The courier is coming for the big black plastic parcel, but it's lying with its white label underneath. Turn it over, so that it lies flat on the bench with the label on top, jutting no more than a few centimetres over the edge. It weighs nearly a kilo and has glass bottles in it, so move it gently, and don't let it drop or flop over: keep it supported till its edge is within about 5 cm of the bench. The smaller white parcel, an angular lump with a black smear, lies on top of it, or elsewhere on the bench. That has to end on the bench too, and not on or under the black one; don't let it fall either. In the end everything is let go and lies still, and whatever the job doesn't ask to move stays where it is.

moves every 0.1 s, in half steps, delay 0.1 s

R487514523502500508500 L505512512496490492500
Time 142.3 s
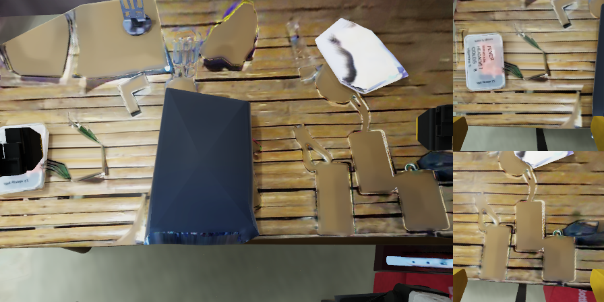C567 R593630320497588547600500506094 L415631306499587550600497507094

R474528547505502516500 L511526525493482484500
R468530553505502520500 L511530527493480480500
R456536550501500526500 L513532531493474478500
R449536554503500530500 L519530531493470476500
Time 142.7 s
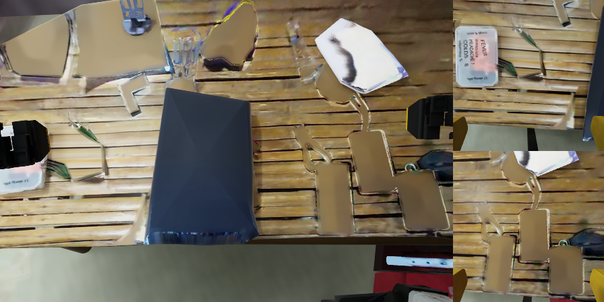C567 R591635327494587549600505504094 L416635309501589546599491514094

R450532546503500528500 L521528529493474478500
R446536544501500530500 L521532529491472476500
R440536545503500532500 L521534531491470476500
R446534540501500530500 L521530527493472478500
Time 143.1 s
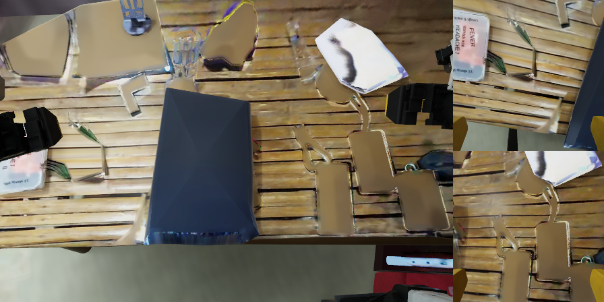C567 R585641335484584552598517504094 L418640313504591542594483528094

R440542533497500532500 L523534527491470478500
R436542535498498534500 L525534527491468478500
R441538529497498530500 L523532525491472480500
R437542525495498532500 L525536523489470479500
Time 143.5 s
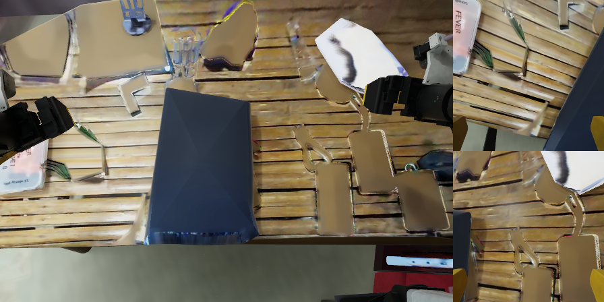C567 R577648342473581553595530504094 L421646317507593537587476542094

R431542527496498534500 L527538525489468479500
R437540519495496532500 L525534523489470481500
R433546513490496534500 L525538521487468481500
R429546513490496536500 L527540521487466479500
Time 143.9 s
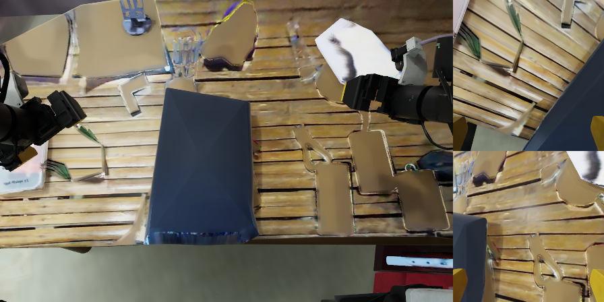C567 R569656347462576552590543503094 L425652320510594532578472556094

R434540507491494532500 L525536519489470481500
R430544499488494533500 L527540517487468483500
R426544499488492535500 L531542517485466483500
R434538495489492531500 L529536515487470485500
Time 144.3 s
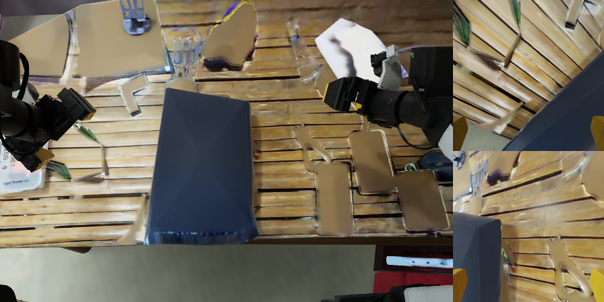C567 R560663350450571550583556503094 L429658323513595527566471569094

R435544485484492533500 L529542515485466485500
R429544483484492535500 L531544515483464485500
R437536481485492529500 L527540513485468487500
R435542471481490531500 L528544511483466487500
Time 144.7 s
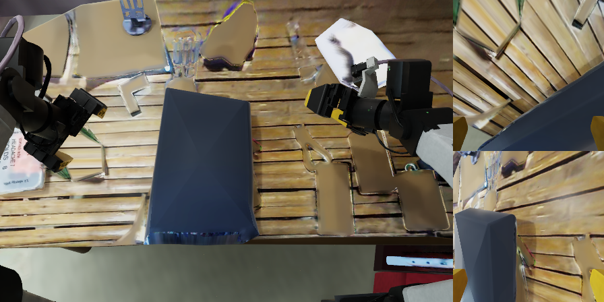C567 R552670350440565546575566503094 L433664325515596522555474580094

R433540469482490533500 L531546511483464487500
R443532471485490527500 L528538509486470489500
R444538459479488527500 L530544505482468489500
R440534457481486531500 L532546505480464489500
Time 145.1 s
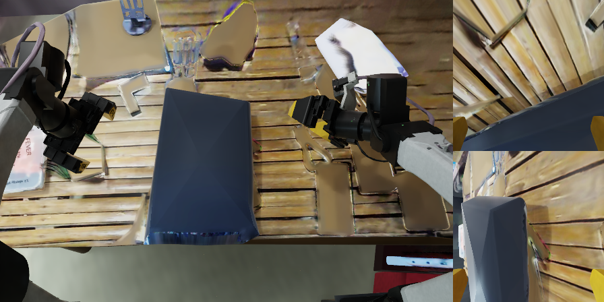C567 R542678346429559539564577500094 L437672326517597515538480590094

R448528460483488527500 L528542505484468491500
R450530450479486525500 L530544503482468493500
R454524452481486525500 L528538501484468493500
R454524452481486523500 L528540501484470493500
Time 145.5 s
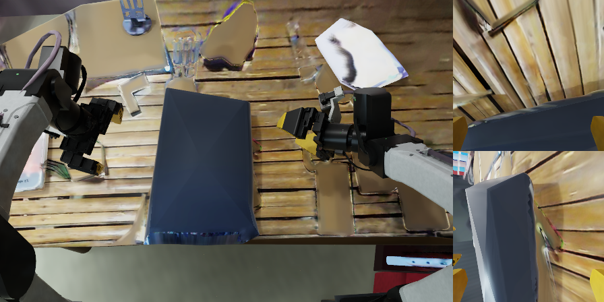C567 R535684340421552532554584497094 L441678327518598509523487596094

R466518462483490517500 L520528501488476495500
R472510465485490515500 L518524501488480497500
R475506469489490514500 L518522501490482498500
R475508469489490514500 L518524501490484498500
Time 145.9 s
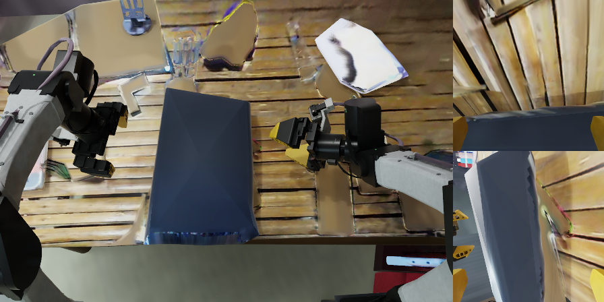C567 R531687335416548525548588492094 L444682327518598505512493599094

R479510471489490512500 L514520501492486498500
R481506473492490510500 L512520501492488498500
R481504475494490510500 L512518501494488498500
R481502477496492510500 L514518501494490498500
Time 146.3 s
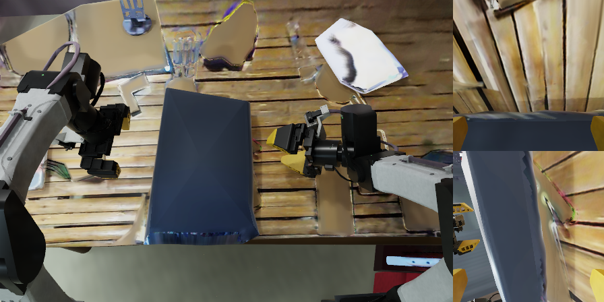C567 R529689332413545521544589489094 L446685327518598502505497600094

R481506475494492510500 L514518499494490498500
R483506477494492508500 L512516499494492498500
R487502483494492506500 L510514498494494498500
R490498490498494506500 L508510500
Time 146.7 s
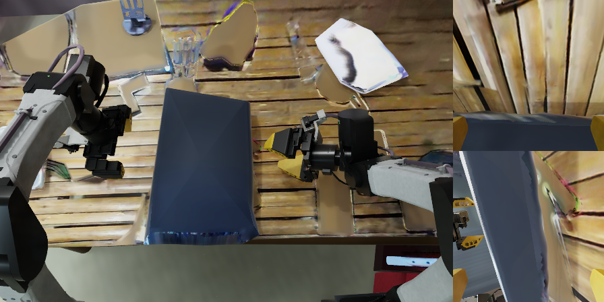C567 R527690329412543519542590488094 L447686327518598501501499600094

R490496492500494504500 L508508500
R492498492500494504500 L508506500
R492498492500494504500 L506504500
R492498494 L506504500
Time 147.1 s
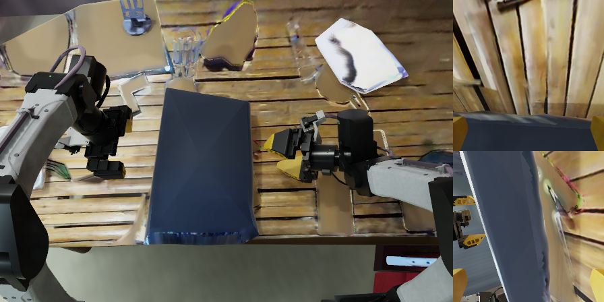C567 R527690329411543518541590488094 L447687327519598500500500600094

R494498496 L504502502
R496498498
hold
hold
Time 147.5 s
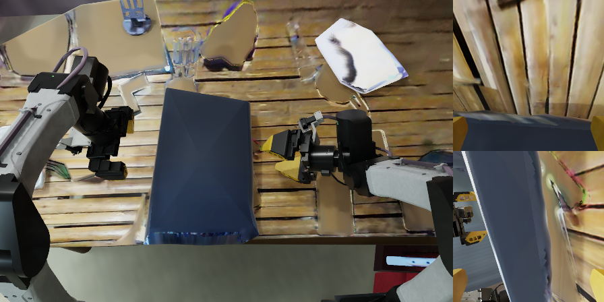C567 R526690328410541516540591488094 L448688326519598499500501600094

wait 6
R480508501 L504512504
R458514502 L510524504
R448518502 L514536501
R450518506492506496500 L516546491
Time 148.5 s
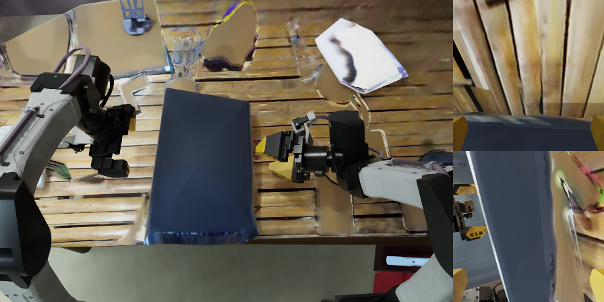C567 R521691327409540514539592492094 L449689329519598502500498600094

R455510514494508496500 L515552483494498500500
R457504520496510496500 L515552483494498500500
R457504522496510496500 L513548481492498500500
R459506522496510496500 L513548481492498502500
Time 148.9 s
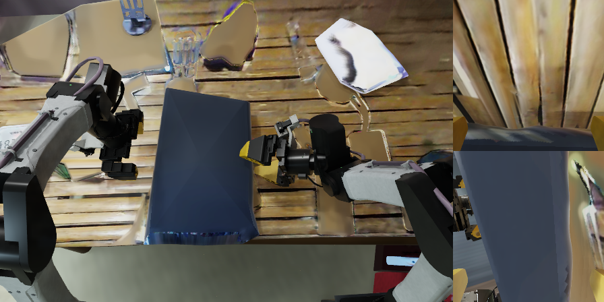C567 R513692326409540513539592491094 L452696329519598503500497600094

R465504520498510496500 L511542480494498502500
R473504521498510496500 L509536480494498502500
R481504519498510498460 L503524482494498502500
R483504517498508498460 L499518484494500502500
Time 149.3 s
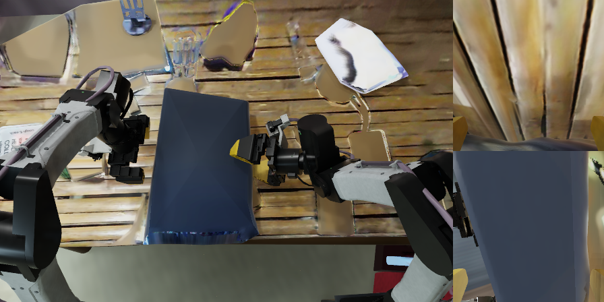C567 R509693326410542514541591490084 L454701329520598502500498600094

R485490515500504502460 L497514484
R489484518502504502460 L497514484
R489482516504504502460 L497512486
R489482516504504502460 L497512486
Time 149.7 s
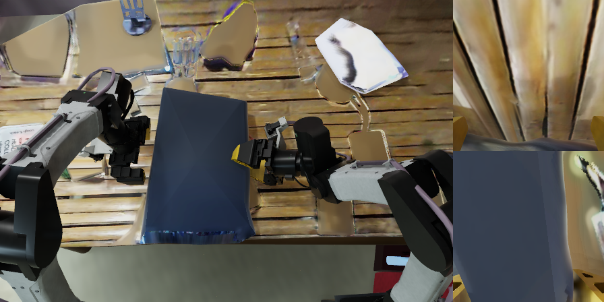C567 R508695326411543515541590488062 L454701328519598502500498600094

R487478517502504498460 L496508490
R489474518502502494490 L496506492
R485462515505502482490 L498504496
R483450511505504474490
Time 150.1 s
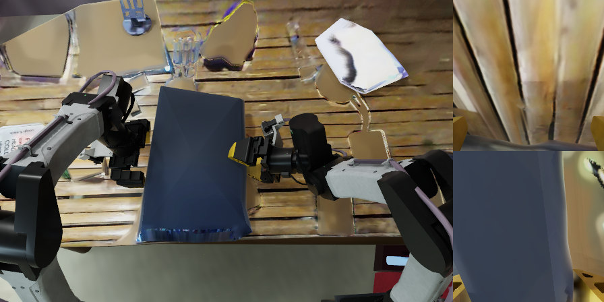C567 R506694327412546514544589487062 L454702326519598500500500600094

R480444509507504468490
R480448507509504470490
R482452507509502474490 L506498500
R488462507509504484490 L510496500500498494500
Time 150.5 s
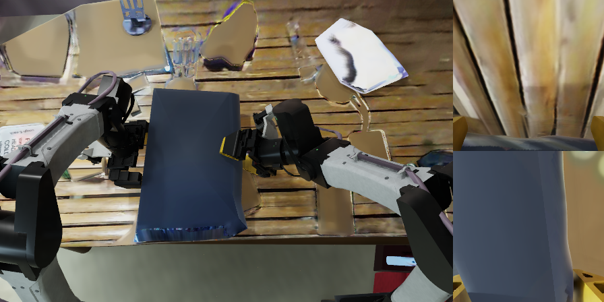C567 R503689328422561513559579487062 L452703326516599500501500600094

R488466505509502486490 L512496501500498492500
R488468503507502486490 L514496501500500492500
R486466503507502486490 L514496499500500492500
R484468501509502486490 L516494499500500494500
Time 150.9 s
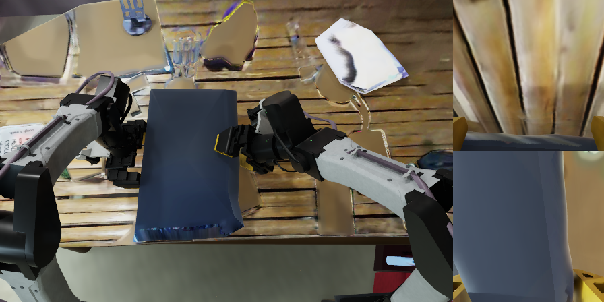C567 R501686328426567513565575487062 L451703327516599500499500600094

R484470501509500486490 L518494499500502494500
R482470499509500484490 L518494499498502492500
R484474499509500488490 L520494499498502492500
R488482501510498492490 L522494499500502492500
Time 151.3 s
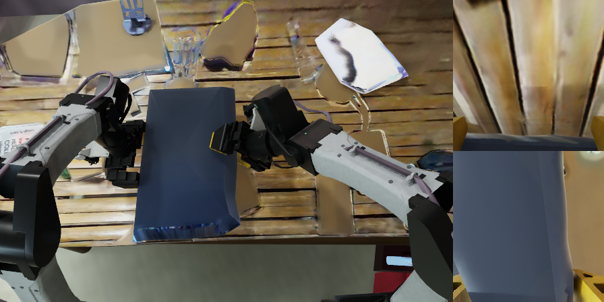C567 R500683328433573513571568485062 L451704327515599500499500600094

R492486502508498496490 L522492501500502492500
R490486500508498498490 L522492499500502492500
R490486500508496500490 L522492501500502492500
R492488500508496500490 L520492499500502492500
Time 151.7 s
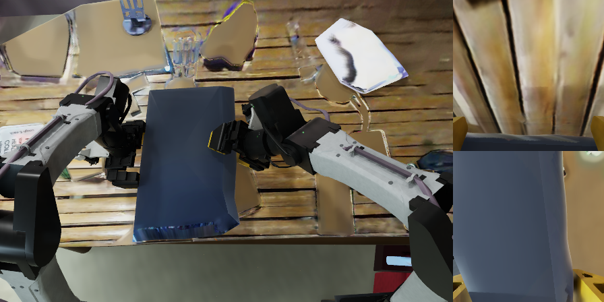C567 R500683328434574514573567485062 L451704327515599500499500600094

R490488500508496500490 L520492501500502492500
R490488500506496500490 L520492501500502492500
R492488500506496500490 L520492501500502492500
R492488500508496500490 L520492503500502492500
R492488500506496500490 L520492503502502492500
R492488498506496500490 L520492503502502492500
R492488500506496500490 L520492501500502492500
R492488500506496500490 L520492499500502492500
R492488500506496500490 L520492501500502492500
R486490499508496506490 L518492501500502492500
R482492499510496510490 L518492501500502492500
R476494499509496518515 L516492503500502492500
R470494497509496526515 L516492503502502492500
R463496488506492536529 L518492501502504492500
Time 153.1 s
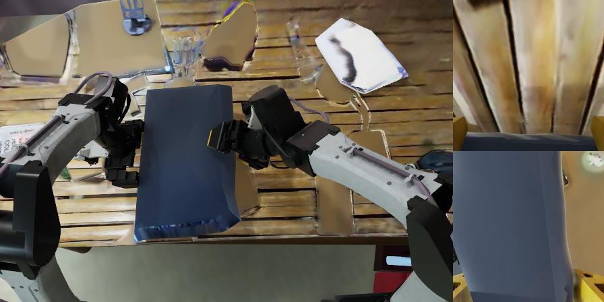C567 R499683330434573517572568488063 L450704327515599500497500600094

R461500476500488540516 L516494499502506492500
R461510468496484536509 L516494499500508494500
R464516462493482532500 L514494499500508494500
R468512460491482526500 L514494499502508494500
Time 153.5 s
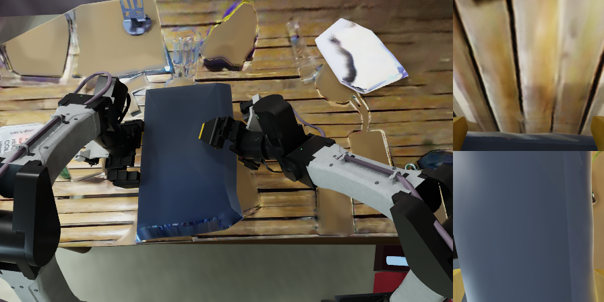C567 R495684333423558526558581494093 L451704327516599500495501600094

R474508459489482520500 L514494501502508494500
R480502459489484514500 L512494501502508496500
R482498459489484512500 L512494499502508496500
R484498459491482512460 L512494501502508496500
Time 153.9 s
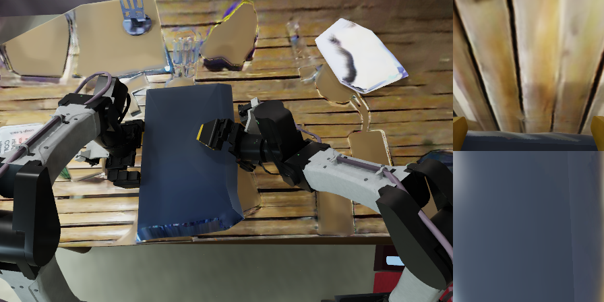C567 R493686333419553526553584493094 L451703327517599500496501600094

R486498459492482510460 L512494499502508496500
R482488459493482512460 L512492499502508496500
R482486461493482512460 L508488500502508496500
R486486461493482512460 L494470502502508496500
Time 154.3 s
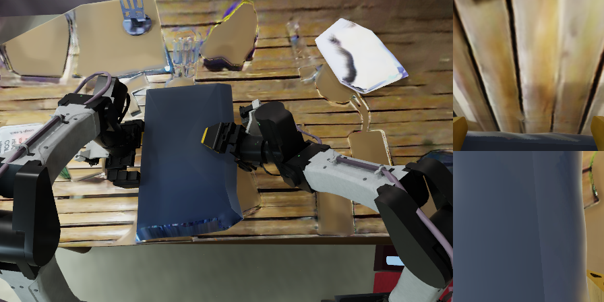C567 R494687333420553526553584492072 L451703327517599500496501600094

R488482461494482510460 L478450503502508496500
R490474461494482510490 L462432506504508496500
R494468466494484510490 L451422520512510499500
R497462470496486510490 L443422527518510505500
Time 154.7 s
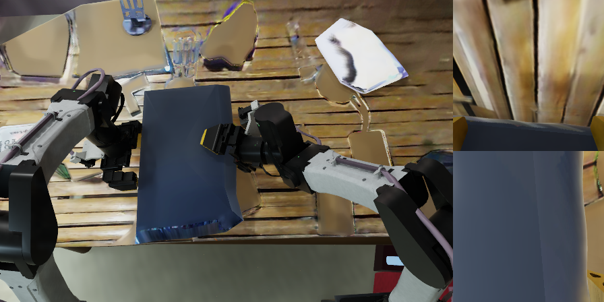C567 R493687332419553525553585493072 L451700324522597494496507600094

R497462470496486510490 L445436527518508509500
R499456472496486510490 L437446523515504513500
R501452472496486510490 L433452517513502517500
R501450474496486510490 L429452515513500517500
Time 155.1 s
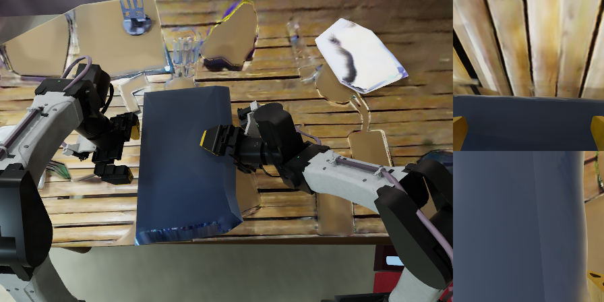C567 R493687331419553523553584493072 L450693325527596495500506600094

R501450478497488512490 L431454517515500519500
R501450482497490512490 L435454517515500519500
R501448482497490512490 L437458515513502519500
R501446484497490512490 L437458513513500519500
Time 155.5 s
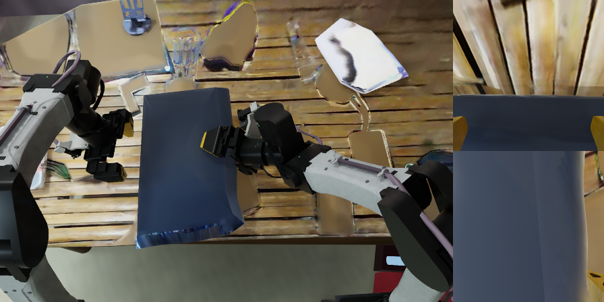C567 R493687330419554521554584493072 L447690325527596495500505600094

R501444484499490512490 L435460513513500519500
R501442486499492512490 L435460513513500519500
R501442488499492512490 L439464513513500519500
R501444488501492512490 L443468513511500521500
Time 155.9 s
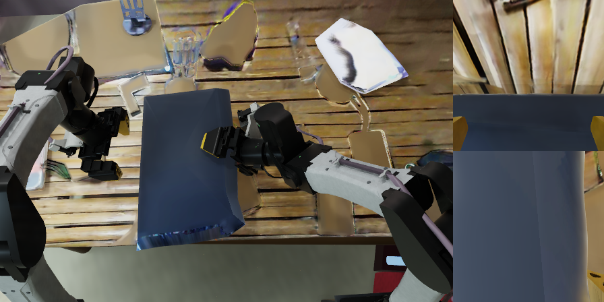C567 R493687329419555521554584492072 L445688326528596495500505600094

R500444490501492514490 L447472512511500521500
R500444492501492514490 L447474512511500521500
R500444490501492514490 L447476510511500521500
R500446492501492514490 L447476510511500521500
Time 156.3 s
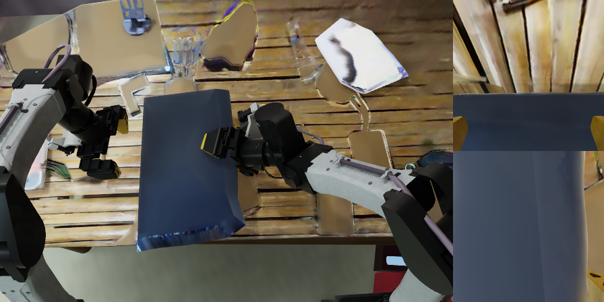C567 R493686329419555520554583492072 L445687326528596496500504600094

R498452498503494512490 L454478508509500518500
R498456502505496512490 L464488504505500516500
R498464506508498508490 L474498501501500514500
R500478508506500504490 L484504499500500510500
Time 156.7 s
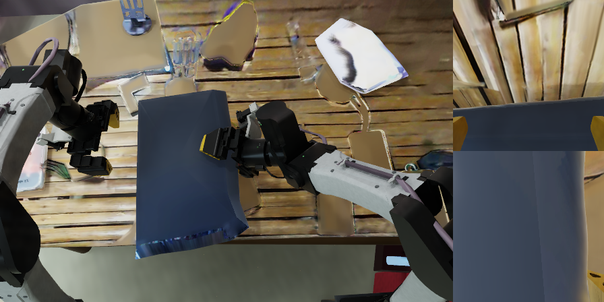C567 R493682326416552515552585492072 L440683328523597501500499600094

R502490510 L490502500
R504498510 L494502500
R502498510
R500498508
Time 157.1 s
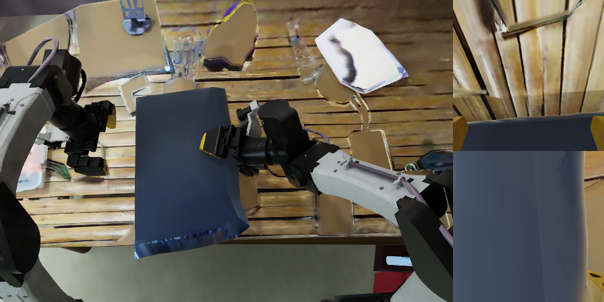C567 R493680326415551515550586493072 L438684327519598500500499600094

R500498506
R498498506
R498498506
R498498506
R498498504
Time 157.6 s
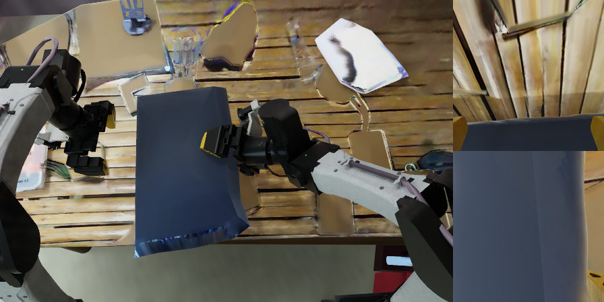C567 R493680327415551516550586493072 L438684327519598500500499600094

R498498504
hold
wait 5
R506484494502498490490 L488474497508504500500
R515470489505496476490 L476446497516506503500
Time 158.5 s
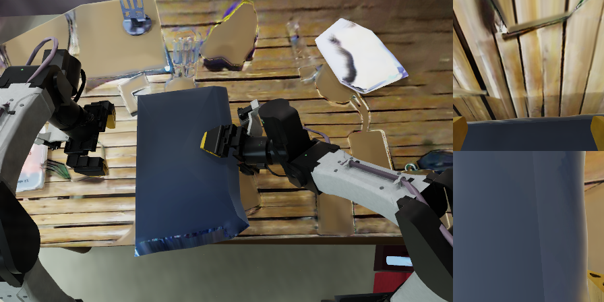C567 R493680327416552516551586493072 L438684327519598501500499600094

R517464487507496476490 L474440497518508505500
R517442487519490475490 L478444495518510505500
R519428485523486471490 L482456497514510505500
R519424477528480465490 L486474497508508504500
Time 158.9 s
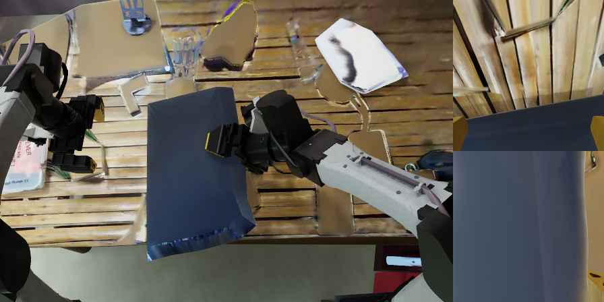C567 R498678325426566514566575493072 L435675327519598510503490599094

R517424475530474465490 L492486500504504504500
R515430477532470465490 L496494502
R517438479532470465490 L498494502
R517444483534468466490 L498494502
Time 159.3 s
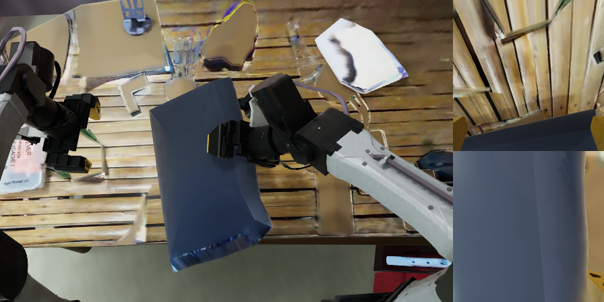C567 R502666322439578513579561508072 L433673327518598511504488599094

R517448483534468466490 L498496502
R517450487534466468490
R517454489534464468490
R514462491534464468490
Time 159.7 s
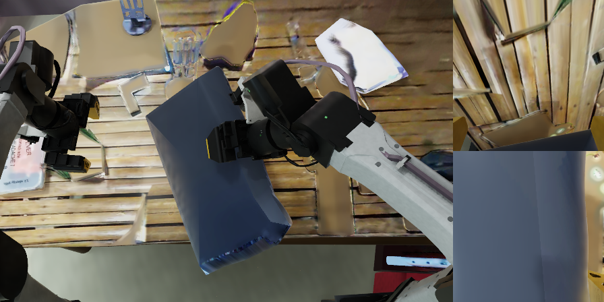C567 R503657320448584516584547527072 L433673327517598512504487599094

R514472493534464466490
R512482495534464466490
R512490497532464463490
R512498501532464463490
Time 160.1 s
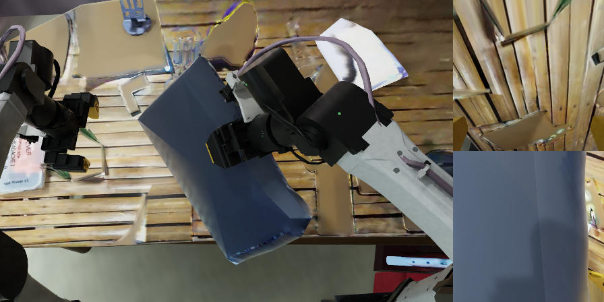C567 R504645318454586523580529552072 L433672327517598512505487599094

R510504504534466462490
R510514508534466462490
R510520508536468460490
R510524510536468460490
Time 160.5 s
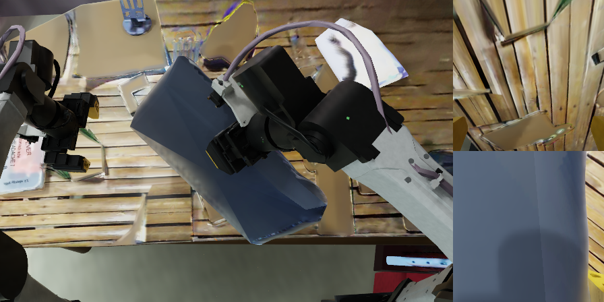C567 R504639317457585530570511570072 L433672327517598512505487599094

R509522512538468462490
R509520516542470464490
R509522518544470466490
R515532515544472464490
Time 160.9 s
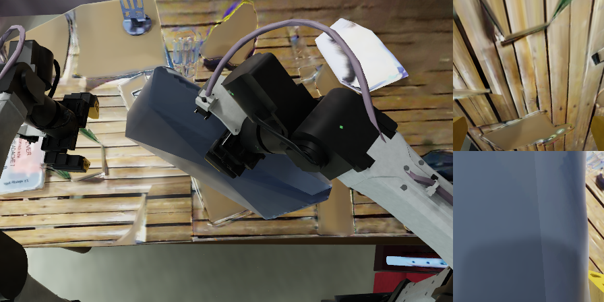C567 R501637318457582538556491582072 L433672327517598512505487599094

R524540509544474460490
R524544511546476460490
R523542513548478462490
R523548515550480462490
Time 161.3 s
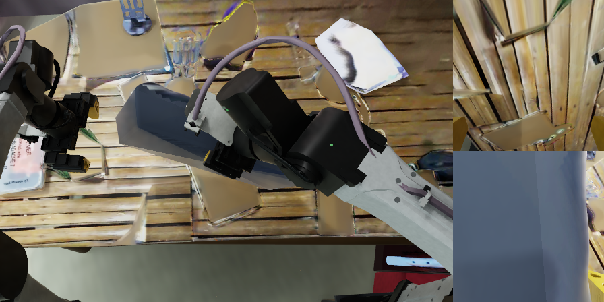C567 R498639319454575547540470587072 L433672327517598512505487599094

R525554517552482462490
R523562519552486462490
R523566519552488462490
R523572521554492462490
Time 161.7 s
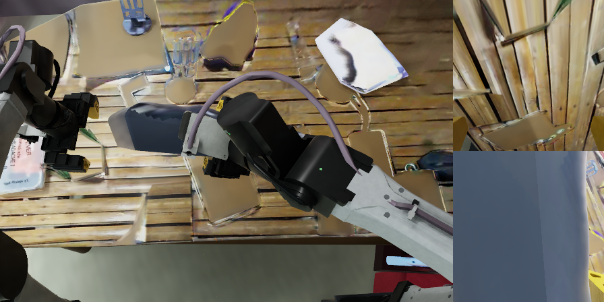C567 R495644321450564557526448581072 L433672327517598512505487599094

R525574521554494462490
R525576523556498463490
R525580523556500465490
R523582525556504465490
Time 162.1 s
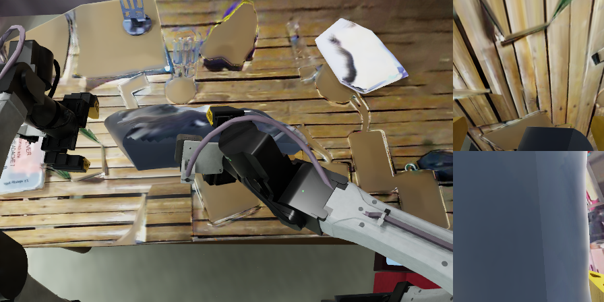C567 R491652324445549567516427567072 L433672327517598512505487599094

R521594525554506462490
R519612527550512460490
R517626527546514458490
R515630523544516458490
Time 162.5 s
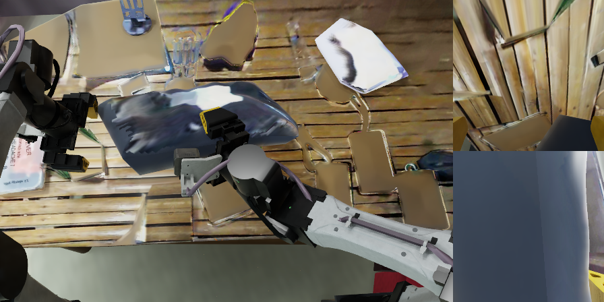C567 R488656328442526577514410541072 L432672327516598512505487599094

R517624521542518460490
R523606515528520461490
R530598511522522465490
R532588509519522471490
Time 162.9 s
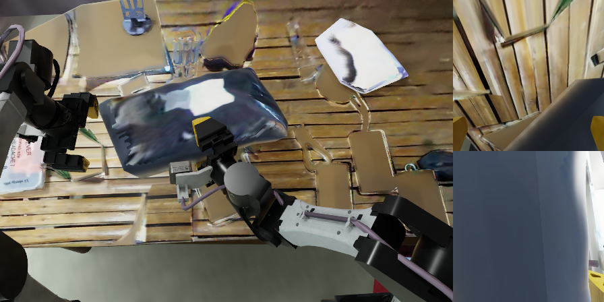C567 R485666331443512581509402520072 L433672327516598512505487599094

R530582509519520475490
R530582505513520473490
R532582501507520474490
R532578499503518476490
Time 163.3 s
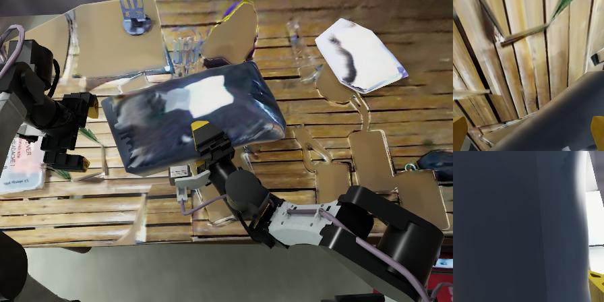C567 R484671332444503583507401509072 L433672327516598512505487599094

R532570497501518480490
R532570497501518482490
R532570497499518482490
R532568497497516482490
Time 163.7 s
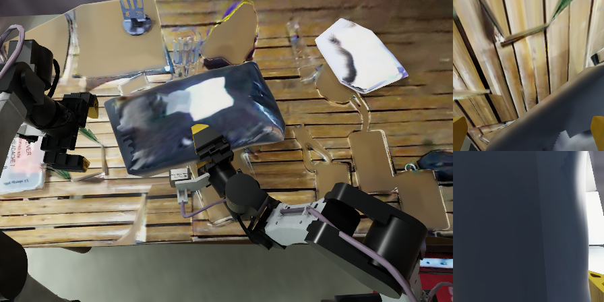C567 R484673333445501584506400506072 L433672327516598512505487599094

R532562497497516482490
R532552497497516484490
R532550497497516484490
R532550497497516484490
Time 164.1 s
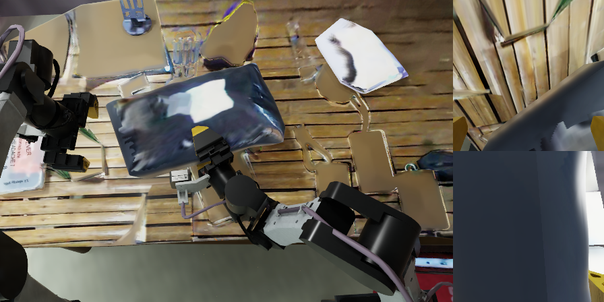C567 R484675333446502584505400506072 L433672327516598512505487599094

R532550497497516484490
R530546497497516484490
R526536499497514488490
R518518503498510494490
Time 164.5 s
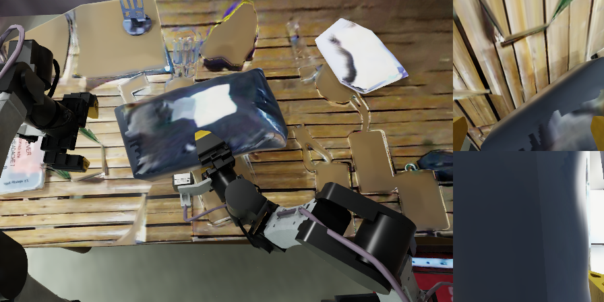C567 R486680332449505586500400506072 L433672327516598512505487599094

R512504505500506498490
R504498502
hold
hold
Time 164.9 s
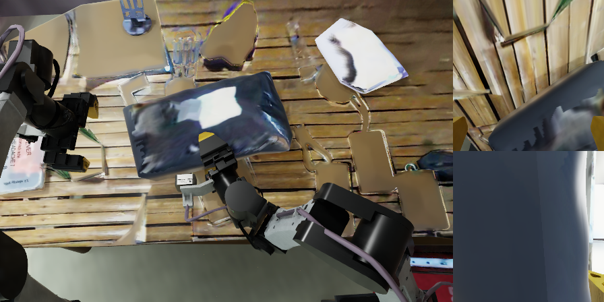C567 R488682332452507587498400507072 L433672327516598512505487599094

hold
hold
R500500500500500500506
hold
hold
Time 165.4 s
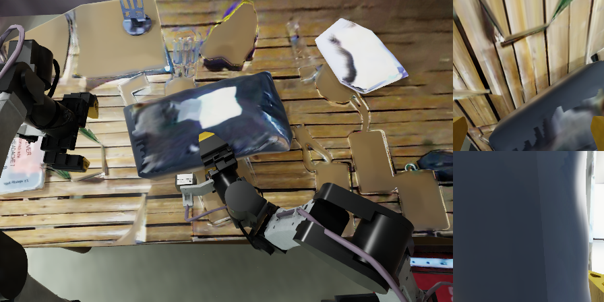C567 R488682332452507587498400507072 L433672327516598512505487599094

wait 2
R500500500500500500508
hold
R498500500500500500514
R498500500498500498500
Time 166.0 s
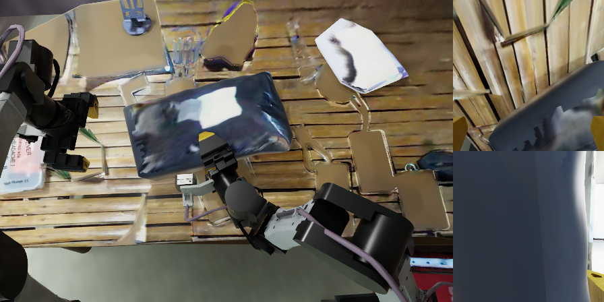C567 R488681332452506588498400506076 L433672327516598512505487599094

R496506504490500494505
R494508506484498489500
R494502508480500493505
R490488510480500499506
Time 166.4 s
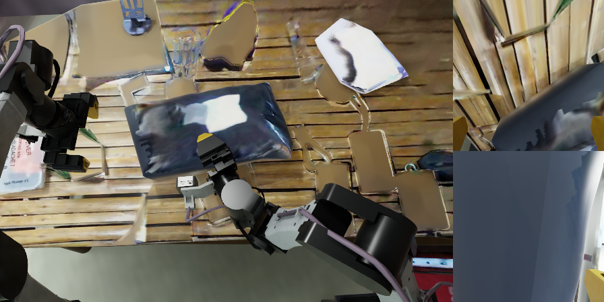C567 R489686332453514587490401511085 L433672327516598512505487599094

R492486504478500503506
R494494496476500501500
R503504484476500499500
R511510476476500497500
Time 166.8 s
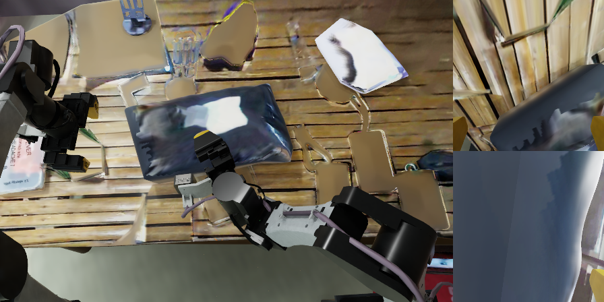C567 R489687332455528585484404523093 L433672327516598512505487599094

R515510469478500497500
R520510461482500497500
R524516451484500497500
R533526443484500495500
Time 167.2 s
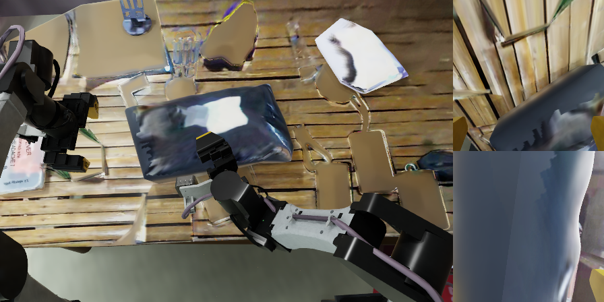C567 R490686328455535582483406531094 L433672327516598512505487599094

R539528438484502493500
R545526436486502493500
R547508434486504493500
R551496434486506493500
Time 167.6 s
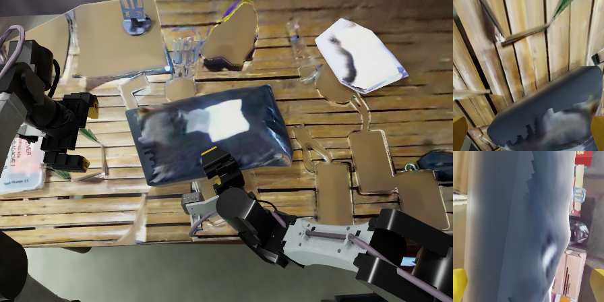C567 R494686318454540579480408534094 L433672327516598512505487599094

R548472448486508491500
R544464456485506487500
R535440474483506487500
R519410489484506493500
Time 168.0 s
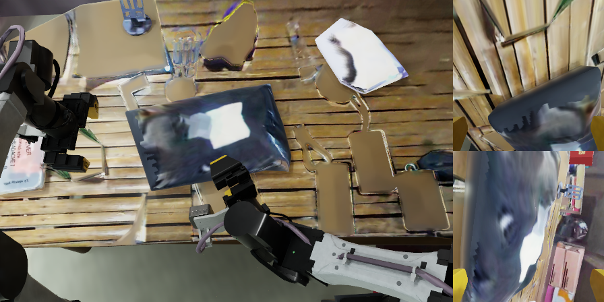C567 R500675310456545578477411538094 L433672327516598512505487599094

R504432498488506499500
R500478498492504502500
R506530496488502493500
R508550494489502487500
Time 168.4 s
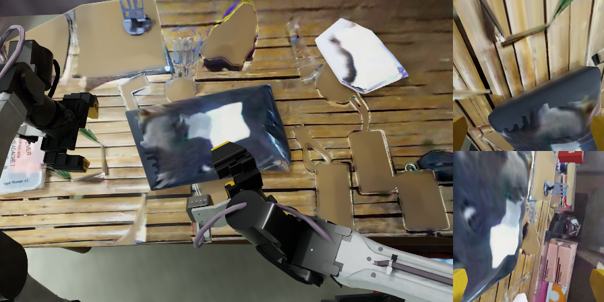C567 R500659310455544578481410539094 L433672327516598512505487599094

R508550494489502487500
R508548494489502487500
R506542496490502490500
R502534498492500492500
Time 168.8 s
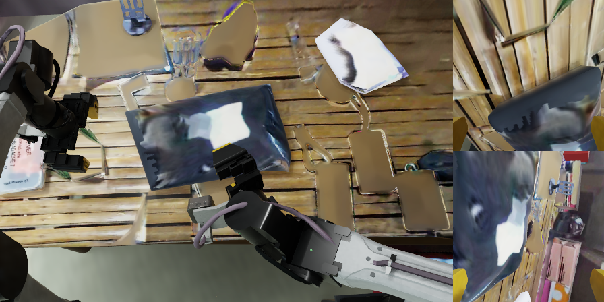C567 R501662310457547577479412542094 L433672327516598512505487599094

R502522498494500496500
R500514498
R500508498
R502506500
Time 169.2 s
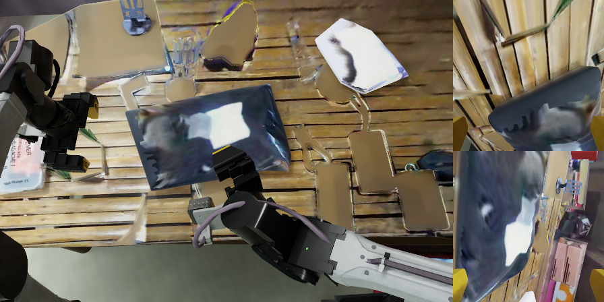C567 R501664309458549576478413544094 L433672327516598512505487599094

R502504500
hold
hold
hold
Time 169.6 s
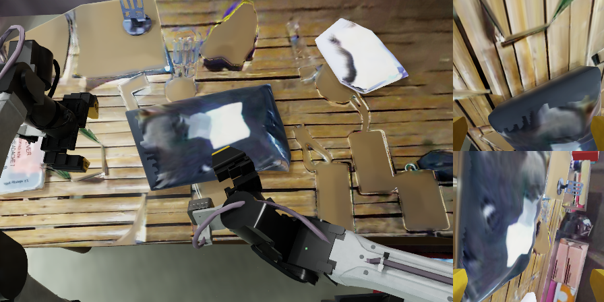C567 R500665309458550576477413545094 L433672327516598512505487599094

hold
hold
hold
hold
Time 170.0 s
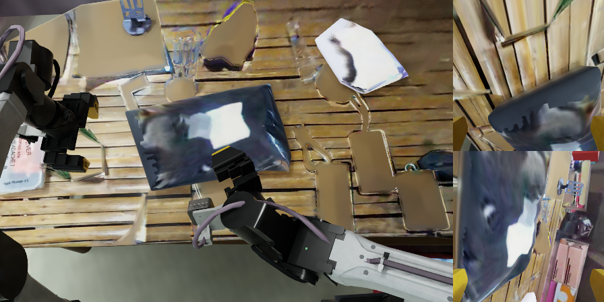C567 R500665309458550576477413545094 L433672327516598512505487599094

hold
hold
hold
hold
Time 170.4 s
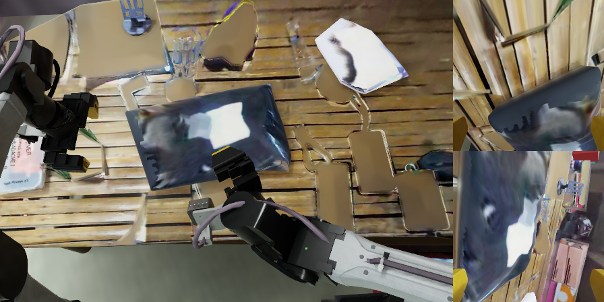C567 R500665309458550576477413545094 L433672327516598512505487599094

hold
hold
hold
hold
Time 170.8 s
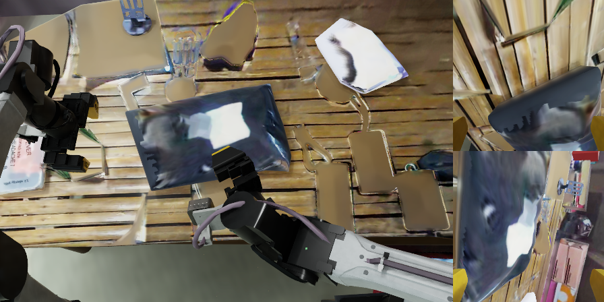C567 R500665309458550576477413545094 L433672327516598512505487599094

done
